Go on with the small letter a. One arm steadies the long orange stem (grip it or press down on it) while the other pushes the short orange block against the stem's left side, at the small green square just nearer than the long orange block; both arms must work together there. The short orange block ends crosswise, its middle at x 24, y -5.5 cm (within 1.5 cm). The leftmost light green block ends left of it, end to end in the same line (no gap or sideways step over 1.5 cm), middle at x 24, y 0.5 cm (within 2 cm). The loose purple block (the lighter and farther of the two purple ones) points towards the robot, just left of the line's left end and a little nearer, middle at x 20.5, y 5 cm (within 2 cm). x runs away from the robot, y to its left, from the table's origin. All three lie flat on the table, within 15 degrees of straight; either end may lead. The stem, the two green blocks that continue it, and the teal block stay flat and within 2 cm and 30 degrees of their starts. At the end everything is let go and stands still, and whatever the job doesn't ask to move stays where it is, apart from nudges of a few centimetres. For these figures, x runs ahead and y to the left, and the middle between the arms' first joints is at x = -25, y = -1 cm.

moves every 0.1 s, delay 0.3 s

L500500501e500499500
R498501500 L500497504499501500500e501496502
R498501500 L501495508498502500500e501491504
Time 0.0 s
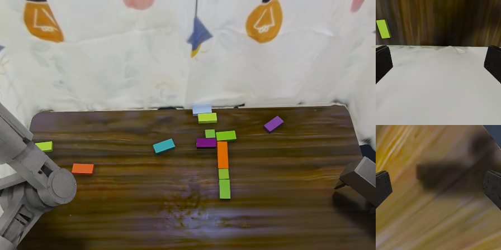C558 R607729337498597525575517437094e610713272 L396682338500600499504499400094e437661318

L502494512497503500500e502488505
L504492516497504499500e502484506
L506490519496506499500e502480507
L507488522495507499500e502477508
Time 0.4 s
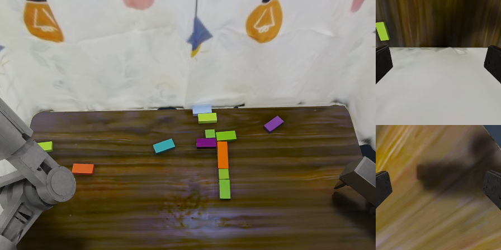C558 R607729337498597525575517437094e610713272 L396681340501600495502495400094e437659319

L510487524495507499500e503473508
L513486525495509499500e504471507
L516484526495511499500e503469507
L518482527496511499500e503467506
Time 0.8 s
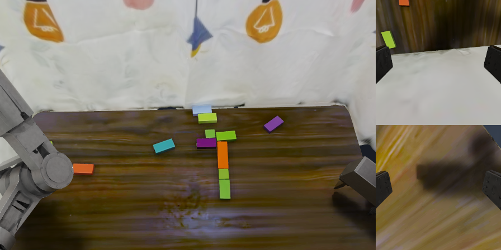C558 R607729337498597525575517437094e610713272 L399678348503599488494488401094e438651322

L522481528496513500500e504465505
L526480527497514500500e504464504
L529479524497515501500e504463502
L531477522498516501500e504462501
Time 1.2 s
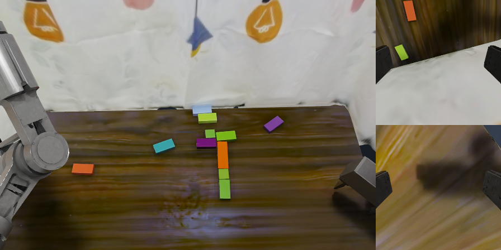C558 R607729337498597525575517437094e610713272 L407672359503598479478480405094e440637325

L535476520499517501500e503462499
L537475517499517502500e503462498
L538475513500517503500e503463496
L539474509501518503500e504465494
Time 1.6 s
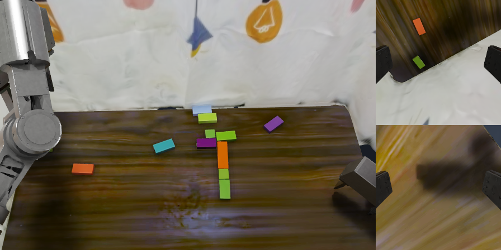C558 R607729337498597525575517437094e610713272 L421663369497597474457475413094e441622326

L539475505502518503500e503466493
L539476502503517503500e504469492
L537477499503516504500e501470492
L534478496503516504500e500471492
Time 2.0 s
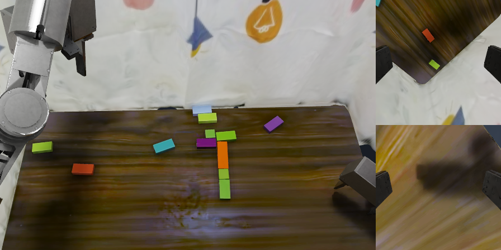C558 R607729337498597525575517437094e610713272 L438654374487596475437473428094e442607324

L532480493503515503500e502474492
L528483492503513503500e502476492
L525486492503511503500e499476492
L519487493503510503500e502479491
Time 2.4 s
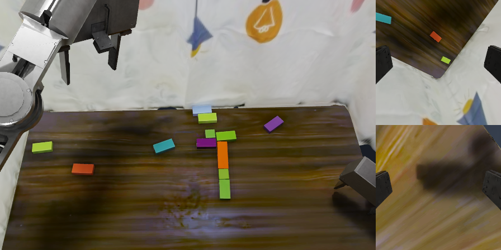C558 R607729337498597525575517437094e610713272 L454645372478596482422472444094e444595321

L514489494503508502500e501485494
L510492496502505502500e500491496
L505495499501503501500e504496496
L502497500e497497500
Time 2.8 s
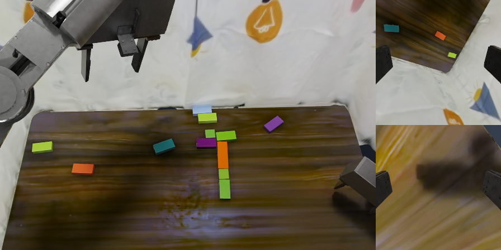C558 R607729337498597525575517437094e610713272 L464640368472595490415470456094e445587317

hold
hold
L500499502
L499499502
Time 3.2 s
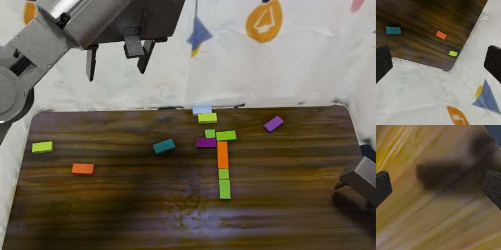C558 R607729337498597525575517437094e610713272 L466638367470595491414470459094e446585316

Le495499502
hold
hold
hold
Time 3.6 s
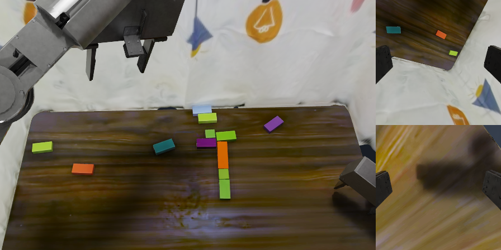C558 R607729337498597525575517437094e610713272 L466638367470595492414470459094e446585316

L500502500e496499502
L500508499499501501500e495503504
L499515497498501501500e494509507
L498522496496501501500e491514510
L498528496495502502500e494521510
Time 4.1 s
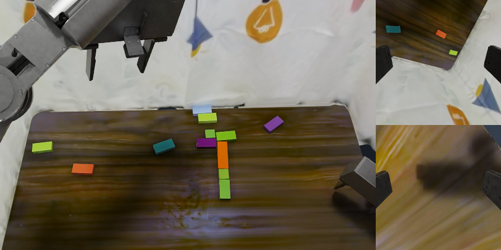C558 R607729337498597525575517437094e610713272 L466638367470595492414469459094e445585317

L499533495496502502500e491526513
L500537495496503500500e486531515
L501540495496503499500e486536515
L502541496497502498500e487541513
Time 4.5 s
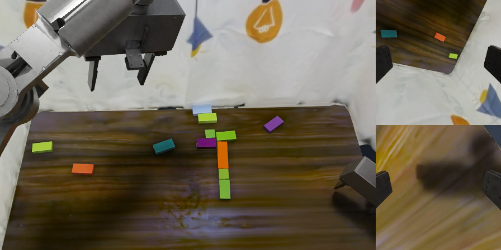C558 R607729337498597525575517437094e610713272 L466648366468594488414466462094e442592321

L504542497498501496500e486546512
L505542498500500494500e484550510
L506541500501498492500e483553508
L505540502502495491500e484556504
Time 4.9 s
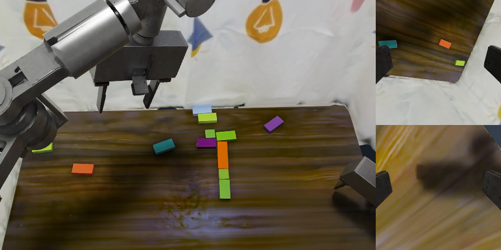C558 R607729337498597525575517437094e610713272 L467665364469594485412466467094e436608326

L502538503503491489500e483559500
L498536505503488488500e482561496
L494536507503484488500e483561491
L488535508503480488500e484560486
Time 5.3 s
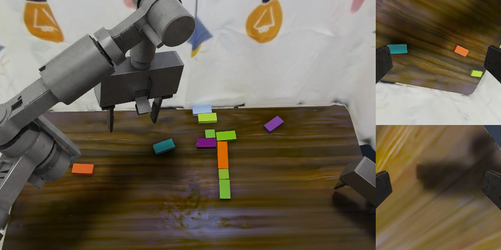C558 R607729337498597525575517437094e610713272 L469682365482598487411478461094e429631329

L479535508502478488500e484559482
L472536507501475490500e485556478
L466537505500473491500e487552476
L460538501499473493500e488548473
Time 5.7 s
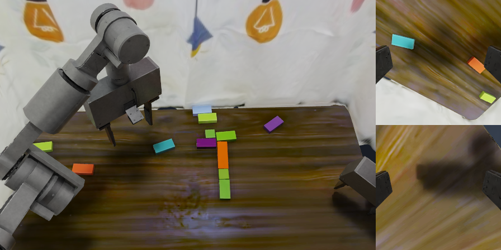C558 R607729337498597525575517437094e610713272 L465697368503599490422497438094e422656324

L455538497498473495500e490543473
L455536494497474496500e492537473
L457534490497476498500e493532475
L462530488497479499500e494526478
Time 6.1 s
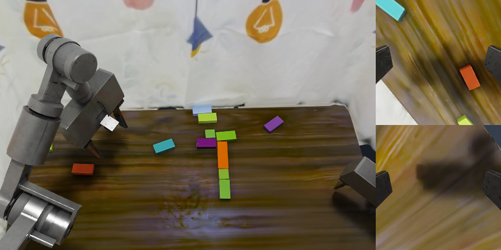C558 R607729337498597525575517437094e610713272 L448714370520598496457505410094e416680313

L468525489497483499500e495520482
L476518491497488500500e497513487
L486510494498493500500e498507493
L495504497e499503497
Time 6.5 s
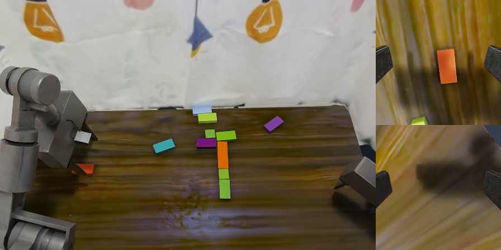C558 R607729337498597525575517437094e610713272 L431727365523597498488501401094e414691304

L498501499
hold
hold
hold
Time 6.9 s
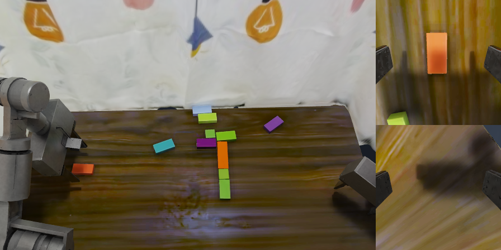C558 R607729337498597525575517437094e610713272 L428729364523597498494500400094e413694301

R494498503 L501507501500499500477
R487496505 L501514502500499500477
R473492512 L501521501500500500472
R462489518 L502525500500500500477
R455490521498505503490 L501519500500499500493e489507493
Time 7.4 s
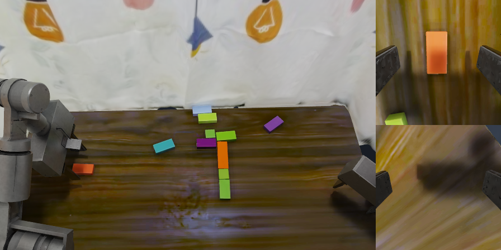C558 R605728338498597525575517437094e609712273 L428731364523597498495499400076e413695300

R453493522495510505490 L500511500e487504496
R450495524493514508479 L499505499500500501461
R449498525492518510481 L500501499500500501461
R448499525492517510478 L500500500500500500482
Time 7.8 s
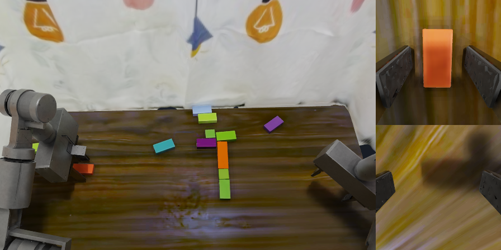C558 R589725346497597522571518431087e597709282 L428740364523597498496499400052e411697297

R447499524492516509482 L500500500500500500487
R447499524492516509478 L500500500500500500487e491499501
R448499525492516509481e476476518 L500500500500500500487e490499501
R448499525492517509478e482476518 L499492500
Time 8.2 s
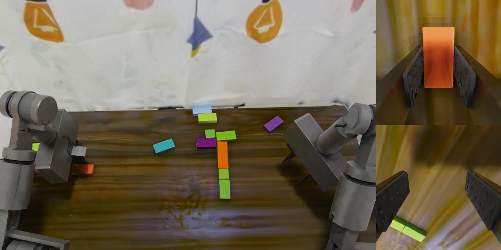C558 R567725356488599511548516413055e578700291 L428740364523597499496499400027e409698297

R449498525492516509482 L500483500
R452499523492515509483 L500480500
R455499522493514508487 L500480501
R469499515496510505490e501488512 L501489501
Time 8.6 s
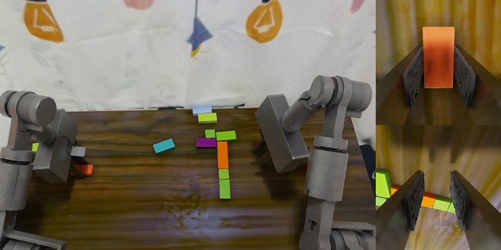C558 R545725367476597503520508402023e567690299 L428739363522598498496499400027e407698297

R482498509498505503493e508497508 L501498500e489498502
R493500504 Le489499501
R498499502
hold
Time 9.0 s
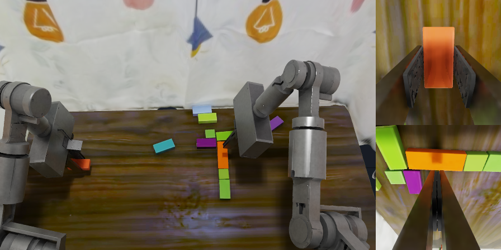C558 R527725374466594499502500400000e561682304 L429732364523597498496499400027e407695300

hold
hold
hold
hold
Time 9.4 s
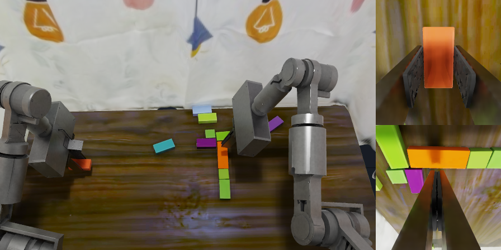C558 R527725375466594500502500400000e562681305 L428732364522597498496499400027e406695300

hold
hold
L506499500
L513499499
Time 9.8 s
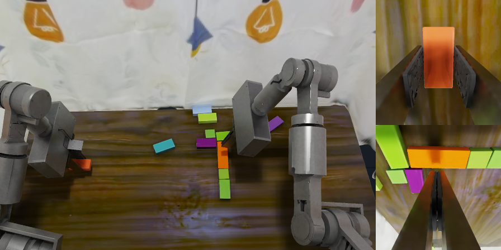C558 R527725375466594500501500400000e562681305 L428732364522597498496499400027e406695300

L528499498
Re511505502 L541498497
Re513505503 L549498496500500499490
R502501500 L553499495e521496500
L555499495500499500490e519494501
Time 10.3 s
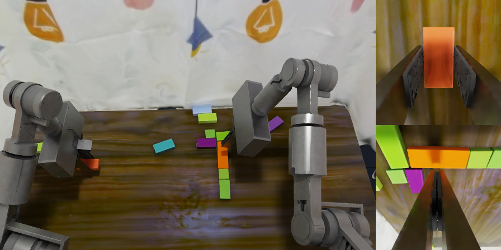C558 R526724375466594500501500400000e563681305 L439731363522597499497499400027e412694300

L554499495
Re512504503 L555499495
Re513504503 L554499495500499500490
R499508500 L555499495e518488505
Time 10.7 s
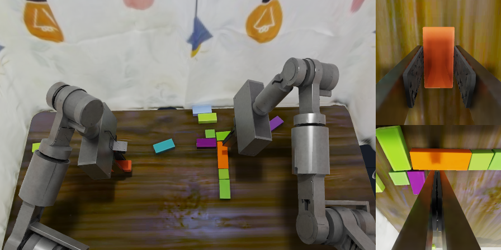C558 R527725375466594500501500400000e565682306 L459731362522597499498499400027e421693300

R496516500 L555499496e514485508
R494524500 L553499496500500500490
R493529500 L552499495
R496521500e512509498 L547500496
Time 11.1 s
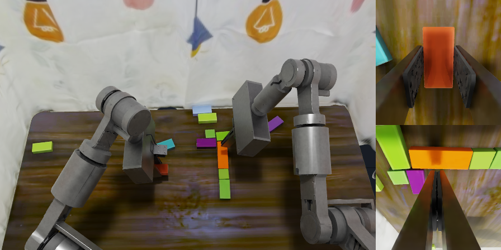C558 R526726375466594500501500400000e567683306 L483732360522597498500498400027e432688300

R498511499e514507501 L538503497500499500490
R500508499 L523507499
R500507499 L510510500
R500503500 L504507500e494498504
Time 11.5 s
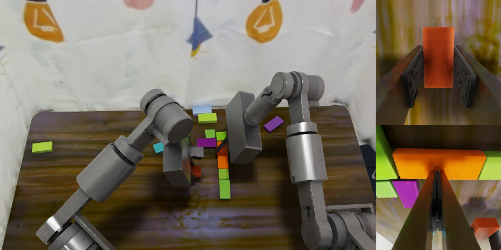C558 R524736375466594500502500400000e568686304 L505732358523597498501498400027e439681304

L501502500e494498504
R500502499
R500502499
hold
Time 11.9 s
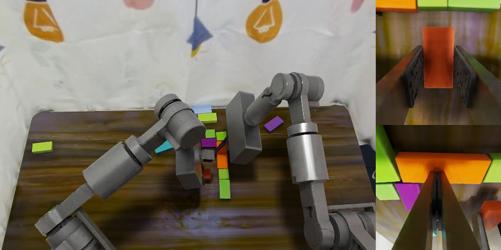C558 R523737376465594500502501400000e570686304 L509735358522597498501498400027e439678306

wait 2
L500504501
L500508502
L500511502
L500512503e488497507
L500509502e485495510
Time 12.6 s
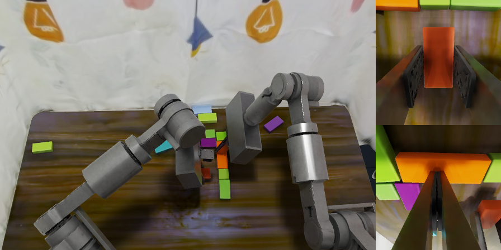C558 R523737376465594500502501400000e570686304 L509736358523597499501498400027e438678307

L497508501
L499503500501500500516
L500499500500500499516
L496498500500500500505e487494509
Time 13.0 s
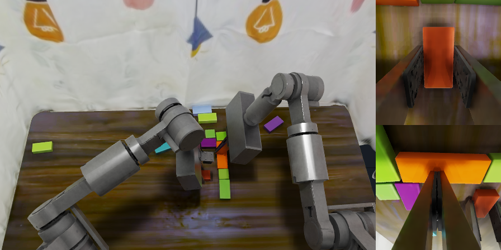C558 R523737376465594500502501400000e570686304 L509740359523597498501498400027e435677309

L491497500e483494511
L480499502500501506500
L473502501500500510500
L478501500500500509500
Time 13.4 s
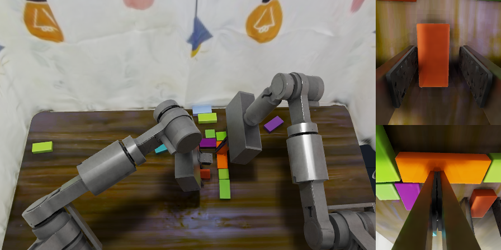C558 R523737376465594500501501400000e570686304 L508740358523597499501498400042e432676310

L484501500500500507500e496490508
L491500501500500503468e495492507
L497499501500500501468
L500500500500500500487
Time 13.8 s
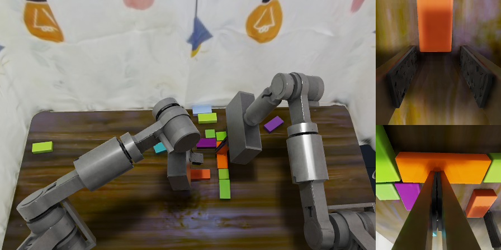C558 R523737376465594500501501400000e570686304 L499741359511599498501498400042e430674312

hold
hold
hold
hold
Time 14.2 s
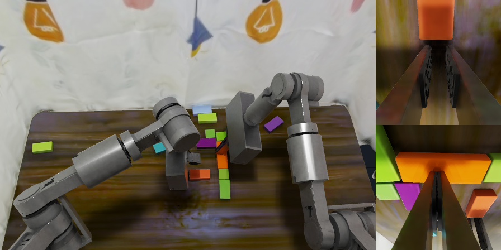C558 R523737376465594500501501400000e570686304 L497741359509600498501498400012e429673314

L504500500
L508500500
L510500500
L511500500e506489505
L511500500e505487506
L510499501
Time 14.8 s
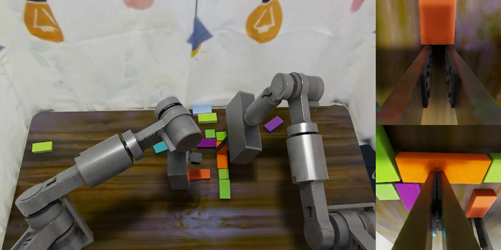C558 R523737376465594500501501400000e570686304 L499741359509600498502498400011e430672314

L510499500
L510500499
L505500500
Le499495503
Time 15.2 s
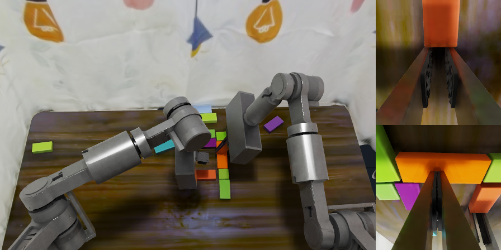C558 R523737376465594500501501400000e570686304 L503741359509600498501498400011e433668315

Le498495503
hold
hold
hold
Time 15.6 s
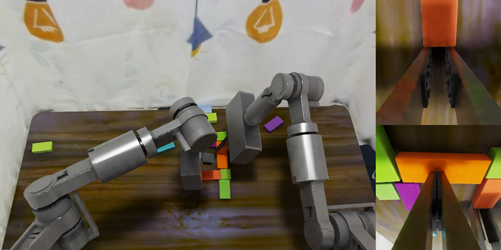C558 R523737376465594500501501400000e570686304 L506741359509600498501498400011e435666315

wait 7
L498499500
L495498500
R502493500 L494493500
R503485500 L494487500
R513480504500506501514 L489482501501493500500e483490511
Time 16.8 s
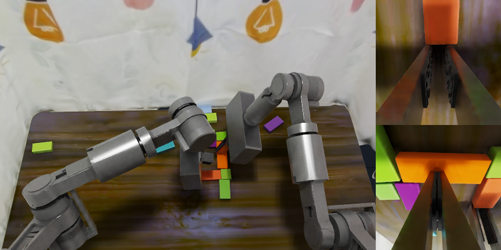C558 R523737376465594500501501400000e570686304 L506740359510600499501498400011e434666316

R523475509500512501509e519500508 L483479502501486500500e476491512
R537484515500522501524e524507503 L481485504500475500511
R548494521500530501523 L482491504501465499511
R552499521500533501530 L481492504501463499511
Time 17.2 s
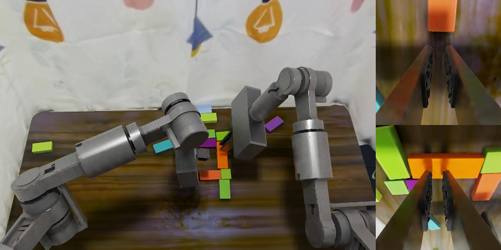C558 R528730377465594502495501400010e571686305 L502734359510600500509499400011e429665318

R551499521501533502524 L479492503501463500508
R548498520501531502527 L479492504501463500510
R546498518500529501521 L479492504501464499509
R531498513500520501512 L478492503501464499510
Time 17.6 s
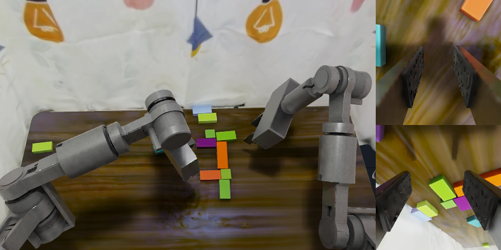C558 R548726386468593518451500413055e579689304 L494728361508599506559500419029e421667319

R517498508501511501508 L479492503501463499508
R506499504500505501500 L481492503501466499509
L482493502501469500508
R497499500 L488495502500478500500e496499501
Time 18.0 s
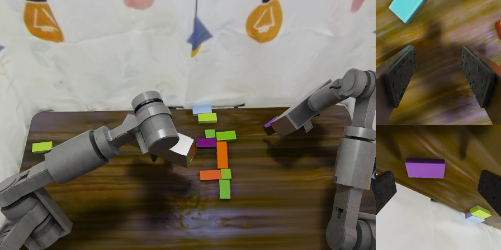C558 R567726393476593529422500437086e582691303 L484725363504599511594500465045e418671318

R498499500 L493497501500488500500e495496503
R497499501 L497499500500495500500
R498499500
hold
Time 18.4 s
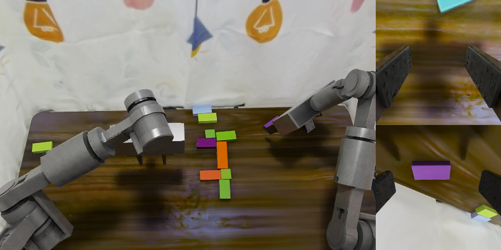C558 R567726394476593530420499439086e583692303 L478723363499599512600500505053e417673316

hold
hold
hold
L497498505501497499500e499501500
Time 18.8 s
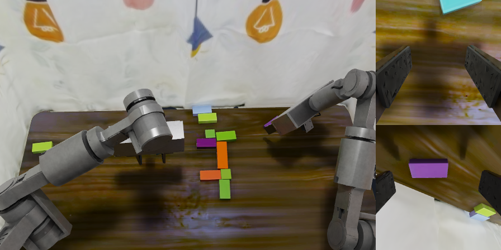C558 R567726394476592530421499439086e583692303 L477723363499599512600500508053e417673317

L487492518503488499500e499501500
L472487533504476498500e499501500
L457485542505466497500e498502499
L443485544505459497500e498503499
L432490538504454498500e499504499
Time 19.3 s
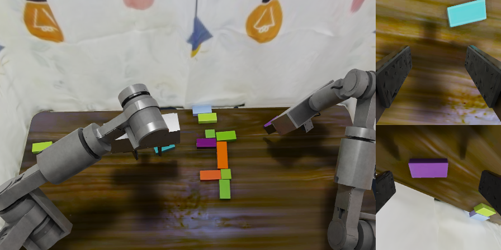C558 R567726394476592530421499439086e583692303 L473720369498599515598498521053e416673317

L426497526501452499500e499504499
L425505513499453500500e499504499
L429511501498455501500e500506498
L438515491496460502500e501505498
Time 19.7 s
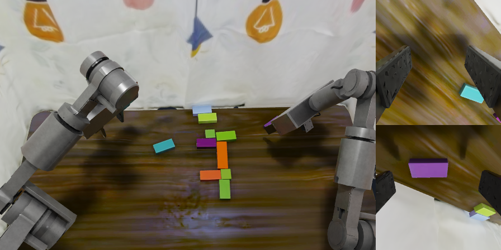C558 R567726394476592530421499439086e583692303 L445716386490598518564493577053e415674316

L451515485495467502500e501504498
L466512486496476502500e501503499
L481508491498487502500e501502499
L494503496499496501500e501501499
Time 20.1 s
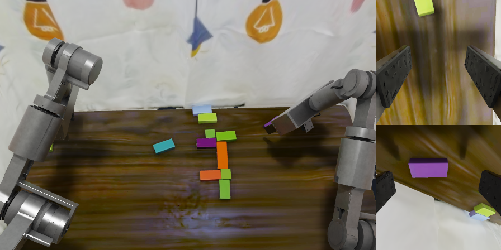C558 R567726394476592530421499439086e583692303 L416721385480598503504498600053e415676316

hold
hold
hold
hold
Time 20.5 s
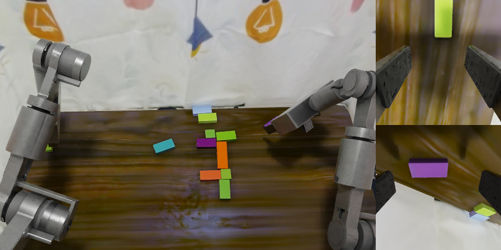C558 R567726394476592530421499439086e583692303 L409723382478597496487501599053e415677315

R499505504 L495506501
R499509509501500499500 L489513501
R498517514501500499496 L480523501
R498524518 L472532502
R499522511 L481531501
R500518503 L492527500e488509494
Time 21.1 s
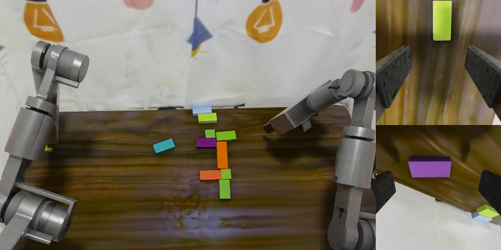C558 R566729396476592530421499439086e583692303 L406726382478597497487500599053e414678315

R500513501 L497518500e490506496
R500510500 L498511499
R500504500500500499460 L500506500500500500460
R500501500500500499460 L500501500500500500460
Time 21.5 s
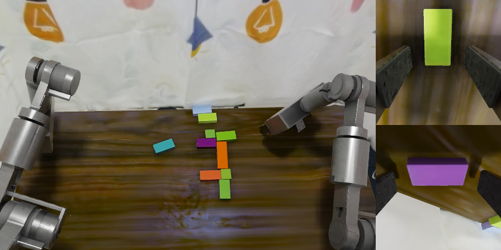C558 R565737400477592531421500439084e584692304 L400738382478597496487501599053e408682312

R500500500500500500480 L500500500500500500480
R501500500500500500487 L500500500500500500488
R500500500500499500487 L500500500500500500488
R500500500500500500488 L500500500500500500488
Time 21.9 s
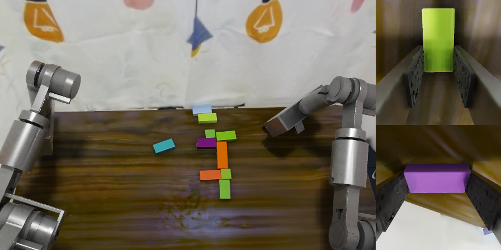C558 R566739400477592531421500439057e584692303 L399740382478597496487501599026e407683312

R500492499 L502492500
R500483498 L504483500
R500481498 L504480500
R500480498 L504480500
R500489499 L503489500
R500497500 L501498501
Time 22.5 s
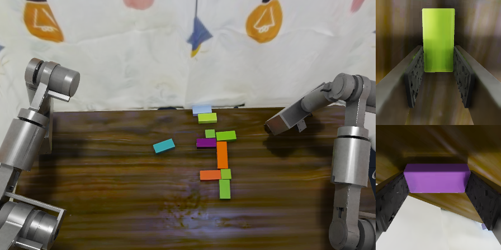C558 R566735400477592531420501439057e584691304 L399737382478597496486501599026e408682312

hold
hold
hold
hold
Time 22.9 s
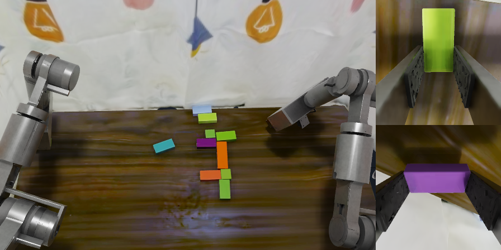C558 R567731400478592531420501440057e584690305 L400733382478597496486501599026e408681313

L504499499500505500490
L508499498500509500490
L517500495500517500490
L525500493500525500490
L532500492500529500490
L534500491500531500490
L539501489500531500490e498511489
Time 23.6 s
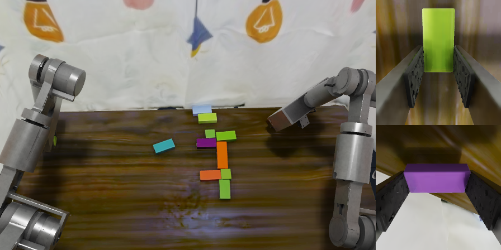C558 R567731400478592531420501440057e584690305 L406731382478597502507500600026e409683311

L543500488500531500490e498509491
L536500490500532500490
L527500493500532500490
L525501493500532500490
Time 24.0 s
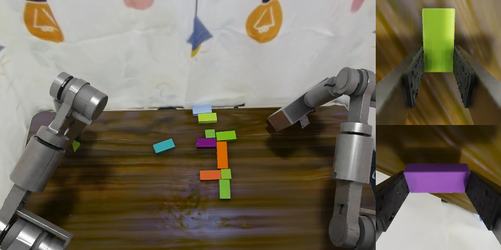C558 R567731400478592531420501440057e584690305 L425731377482597513558500581026e410689305

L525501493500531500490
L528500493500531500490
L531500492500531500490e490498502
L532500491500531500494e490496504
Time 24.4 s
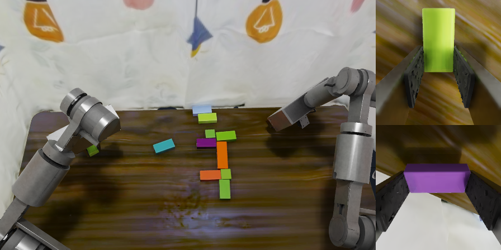C558 R567731400478592531420501440057e584690305 L436731375489598519587500549026e409691303

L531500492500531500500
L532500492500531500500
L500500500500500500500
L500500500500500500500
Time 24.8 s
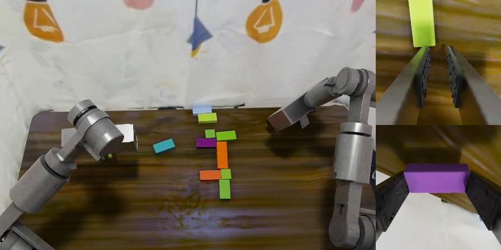C558 R567731400478592531420501440057e584690305 L450732371500598521600500502015e406691303

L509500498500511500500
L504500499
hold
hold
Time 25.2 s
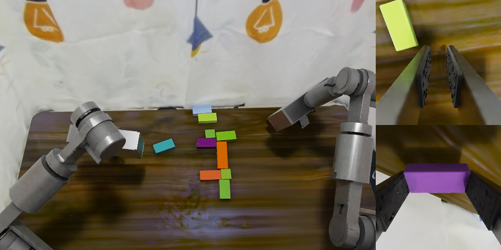C558 R567731400478592531420501440057e584690305 L455732369504598521599499483015e405691304

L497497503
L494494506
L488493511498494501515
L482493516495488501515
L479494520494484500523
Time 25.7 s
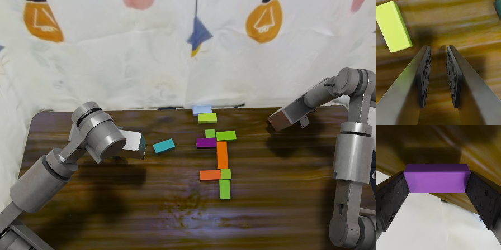C558 R567731400478592531420501440057e584690305 L455731370504598521598499483015e405690304

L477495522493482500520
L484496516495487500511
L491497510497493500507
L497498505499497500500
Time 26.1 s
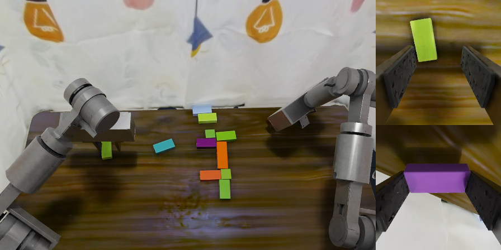C558 R567731400478592531420501440057e584690305 L446729378500599514600500503047e405684310

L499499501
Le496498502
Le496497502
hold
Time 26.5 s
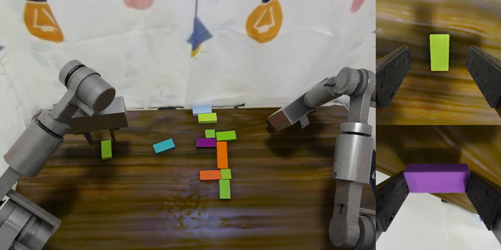C558 R567731400478592531420501440057e584690305 L442727382498599510599500513055e406679314

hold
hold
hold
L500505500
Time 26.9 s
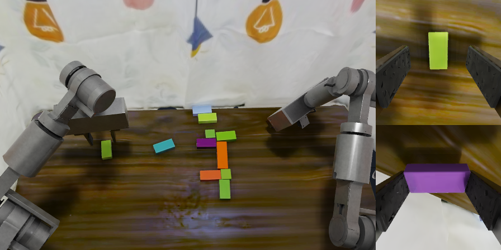C558 R567731400478592531420501440057e584690305 L442728381498600510599500513055e405679314

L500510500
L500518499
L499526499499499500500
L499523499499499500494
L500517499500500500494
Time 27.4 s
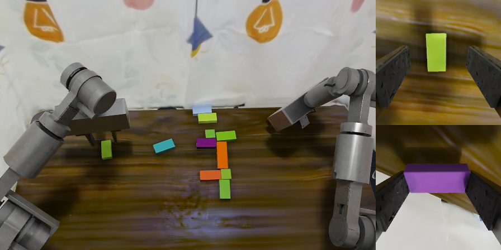C558 R567731400478592531420501440057e584690305 L443730381499599510599500513055e405680313

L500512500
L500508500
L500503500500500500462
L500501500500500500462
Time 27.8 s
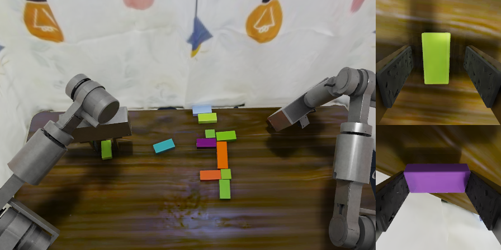C558 R567731400478592531420501440057e584690305 L443739381499600510599500514051e405683311

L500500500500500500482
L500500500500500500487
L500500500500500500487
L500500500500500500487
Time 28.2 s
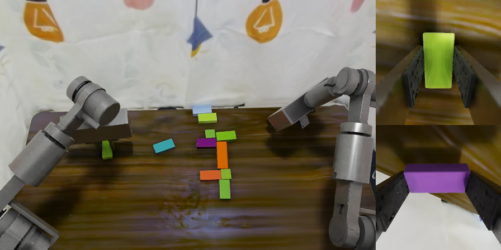C558 R567731400478592531420501440057e584690305 L443740381499600510599500514026e405683310

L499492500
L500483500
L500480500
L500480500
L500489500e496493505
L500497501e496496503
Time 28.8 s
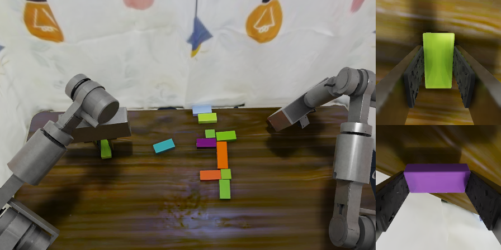C558 R567731400478592531420501440057e584690305 L442737381499600509599500513026e405683311

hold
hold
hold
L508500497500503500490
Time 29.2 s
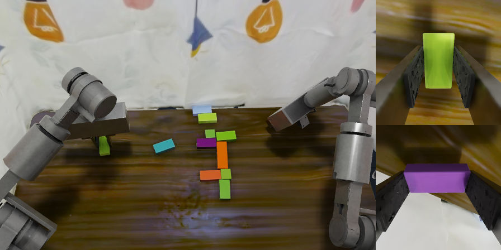C558 R567731400478592531420501440057e584690305 L442733380499600509599500514026e404681313

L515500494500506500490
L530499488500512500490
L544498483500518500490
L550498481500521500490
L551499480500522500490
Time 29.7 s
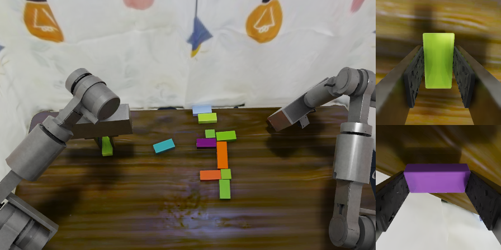C558 R567731400478592531420501440057e584690305 L446732379499600510600500507026e406680313

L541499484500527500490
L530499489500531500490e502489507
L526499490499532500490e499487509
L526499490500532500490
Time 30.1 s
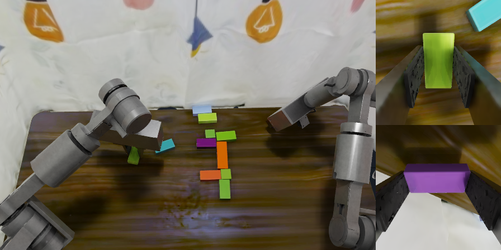C558 R567731400478592531420501440057e584690305 L467731372503600509596500473026e415679313

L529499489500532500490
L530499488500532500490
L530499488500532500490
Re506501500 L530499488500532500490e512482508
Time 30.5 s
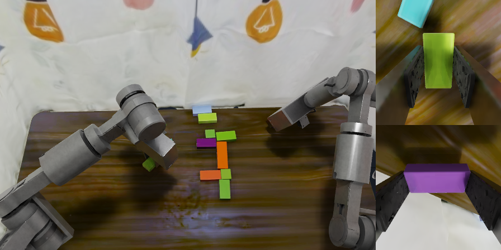C558 R567731400478592531420501440057e584690305 L479732366507600506571499429026e417675315

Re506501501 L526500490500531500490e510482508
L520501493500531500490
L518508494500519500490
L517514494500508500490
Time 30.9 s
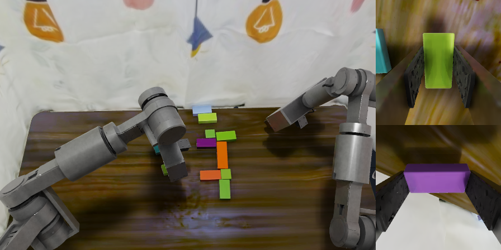C558 R565731400477592531421501439057e584690305 L493731361510600502527499404026e423670317

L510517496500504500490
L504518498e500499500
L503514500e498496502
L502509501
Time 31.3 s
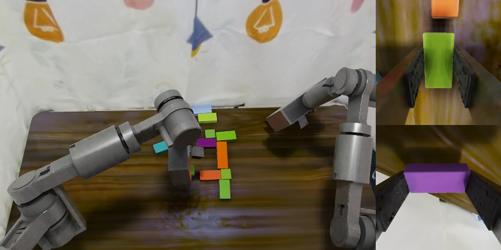C558 R566731400477592531421501439057e584690305 L500735360510599500502500400026e428667318

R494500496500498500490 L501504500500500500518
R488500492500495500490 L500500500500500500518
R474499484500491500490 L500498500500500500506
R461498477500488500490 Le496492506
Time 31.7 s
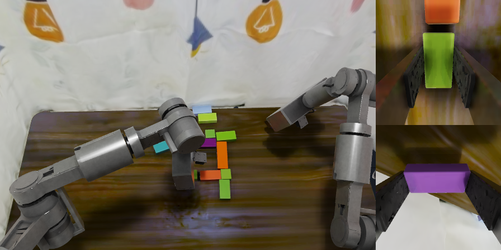C558 R565731399477592531421501439057e584691305 L502740359510599499502499400032e428667318

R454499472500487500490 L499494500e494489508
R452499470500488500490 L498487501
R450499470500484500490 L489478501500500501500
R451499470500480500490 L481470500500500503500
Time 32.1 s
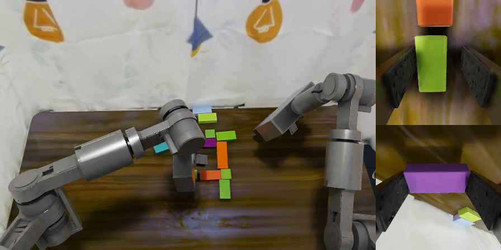C558 R554730392474593527430501428057e580692302 L502740358510599499501499400043e428665318

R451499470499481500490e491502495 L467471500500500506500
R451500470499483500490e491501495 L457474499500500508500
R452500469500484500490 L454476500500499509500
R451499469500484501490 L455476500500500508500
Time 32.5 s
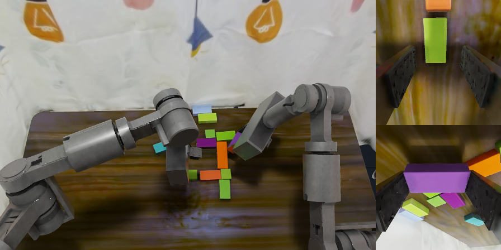C558 R532730378468593519451501413057e572694297 L496730358507600499501499400043e423661322

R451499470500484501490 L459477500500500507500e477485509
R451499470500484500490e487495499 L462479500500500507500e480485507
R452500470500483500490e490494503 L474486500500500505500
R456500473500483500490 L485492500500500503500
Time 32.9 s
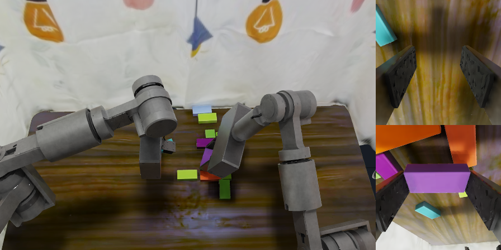C558 R511730365464593511474501404057e566694294 L477719357495600499501499400043e414656325

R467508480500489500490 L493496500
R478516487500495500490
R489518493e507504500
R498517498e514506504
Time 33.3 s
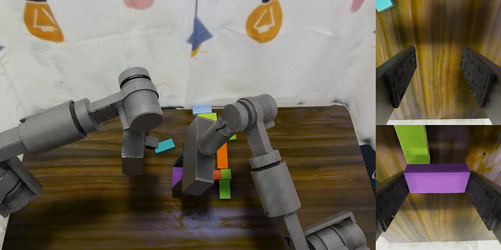C558 R491731352462593501498500400057e560692294 L467714357488599499501499400043e408652327

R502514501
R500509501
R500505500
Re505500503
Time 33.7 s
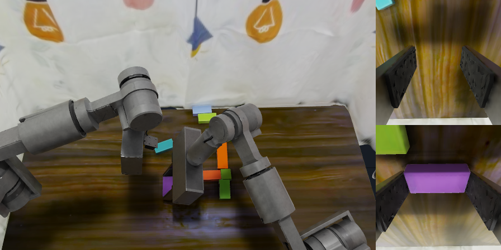C558 R487737350462593500501500400057e561693293 L466714357488599499501499400043e408652327

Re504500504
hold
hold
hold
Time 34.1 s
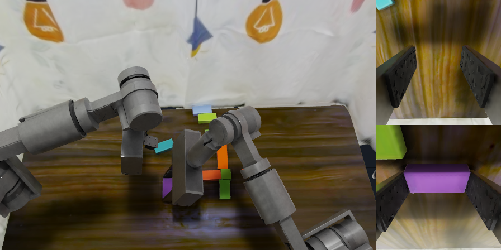C558 R487739349462592499501500400057e562693293 L466714357488599499501499400043e408652327

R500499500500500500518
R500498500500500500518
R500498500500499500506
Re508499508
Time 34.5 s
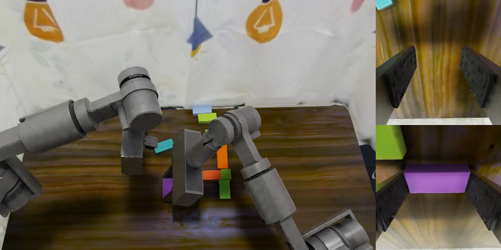C558 R487739349462592499501500400063e563693293 L466714357488599499501499400043e408652327

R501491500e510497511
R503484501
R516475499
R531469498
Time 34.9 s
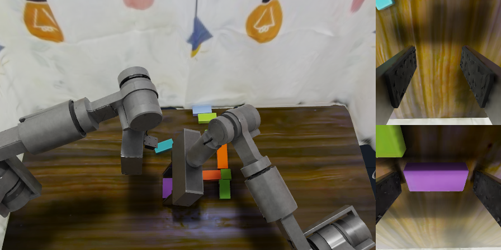C558 R487738349462592499502500400074e564693295 L466714357488599499501499400043e408652327

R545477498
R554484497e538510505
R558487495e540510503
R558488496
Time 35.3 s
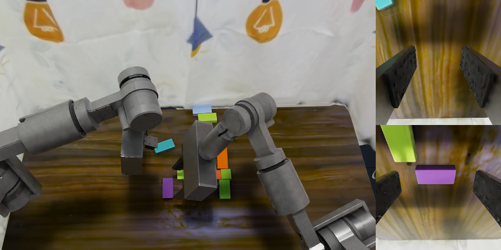C558 R499726349462592500502501400074e572693298 L466714357488599499501499400043e408652327

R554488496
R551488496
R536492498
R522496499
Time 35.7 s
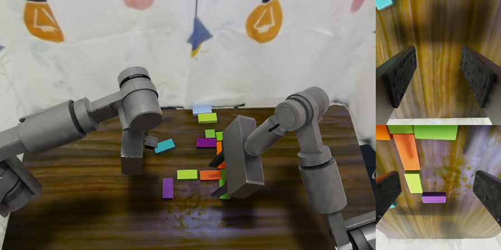C558 R523721347462593500502500400074e586697300 L466714357488599499501499400043e408652327

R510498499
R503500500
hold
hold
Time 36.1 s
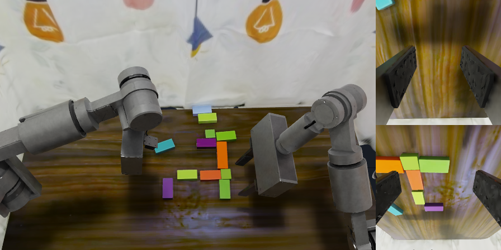C558 R534718347462593500502500400074e594698300 L466714357488599499501499400043e408652327

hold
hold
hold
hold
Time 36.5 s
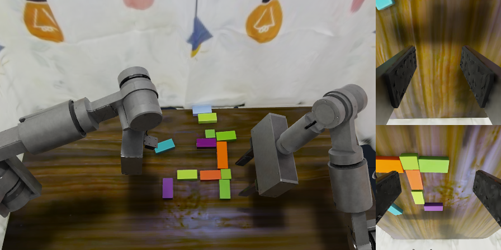C558 R534718347462593500502500400074e594698300 L466714357488599499501499400043e408652327

hold
hold
hold
hold
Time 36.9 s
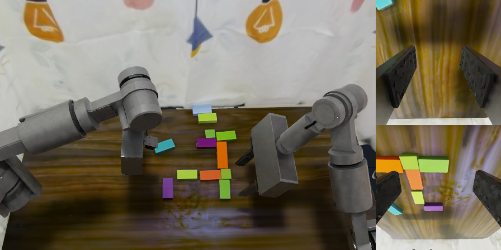C558 R534718347462593500502500400074e594698300 L466714357488599499501499400043e408652327

hold
hold
hold
hold
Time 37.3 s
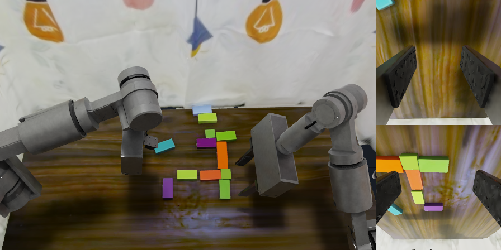C558 R534718347462593500502500400074e594698300 L466714357488599499501499400043e408652327

done
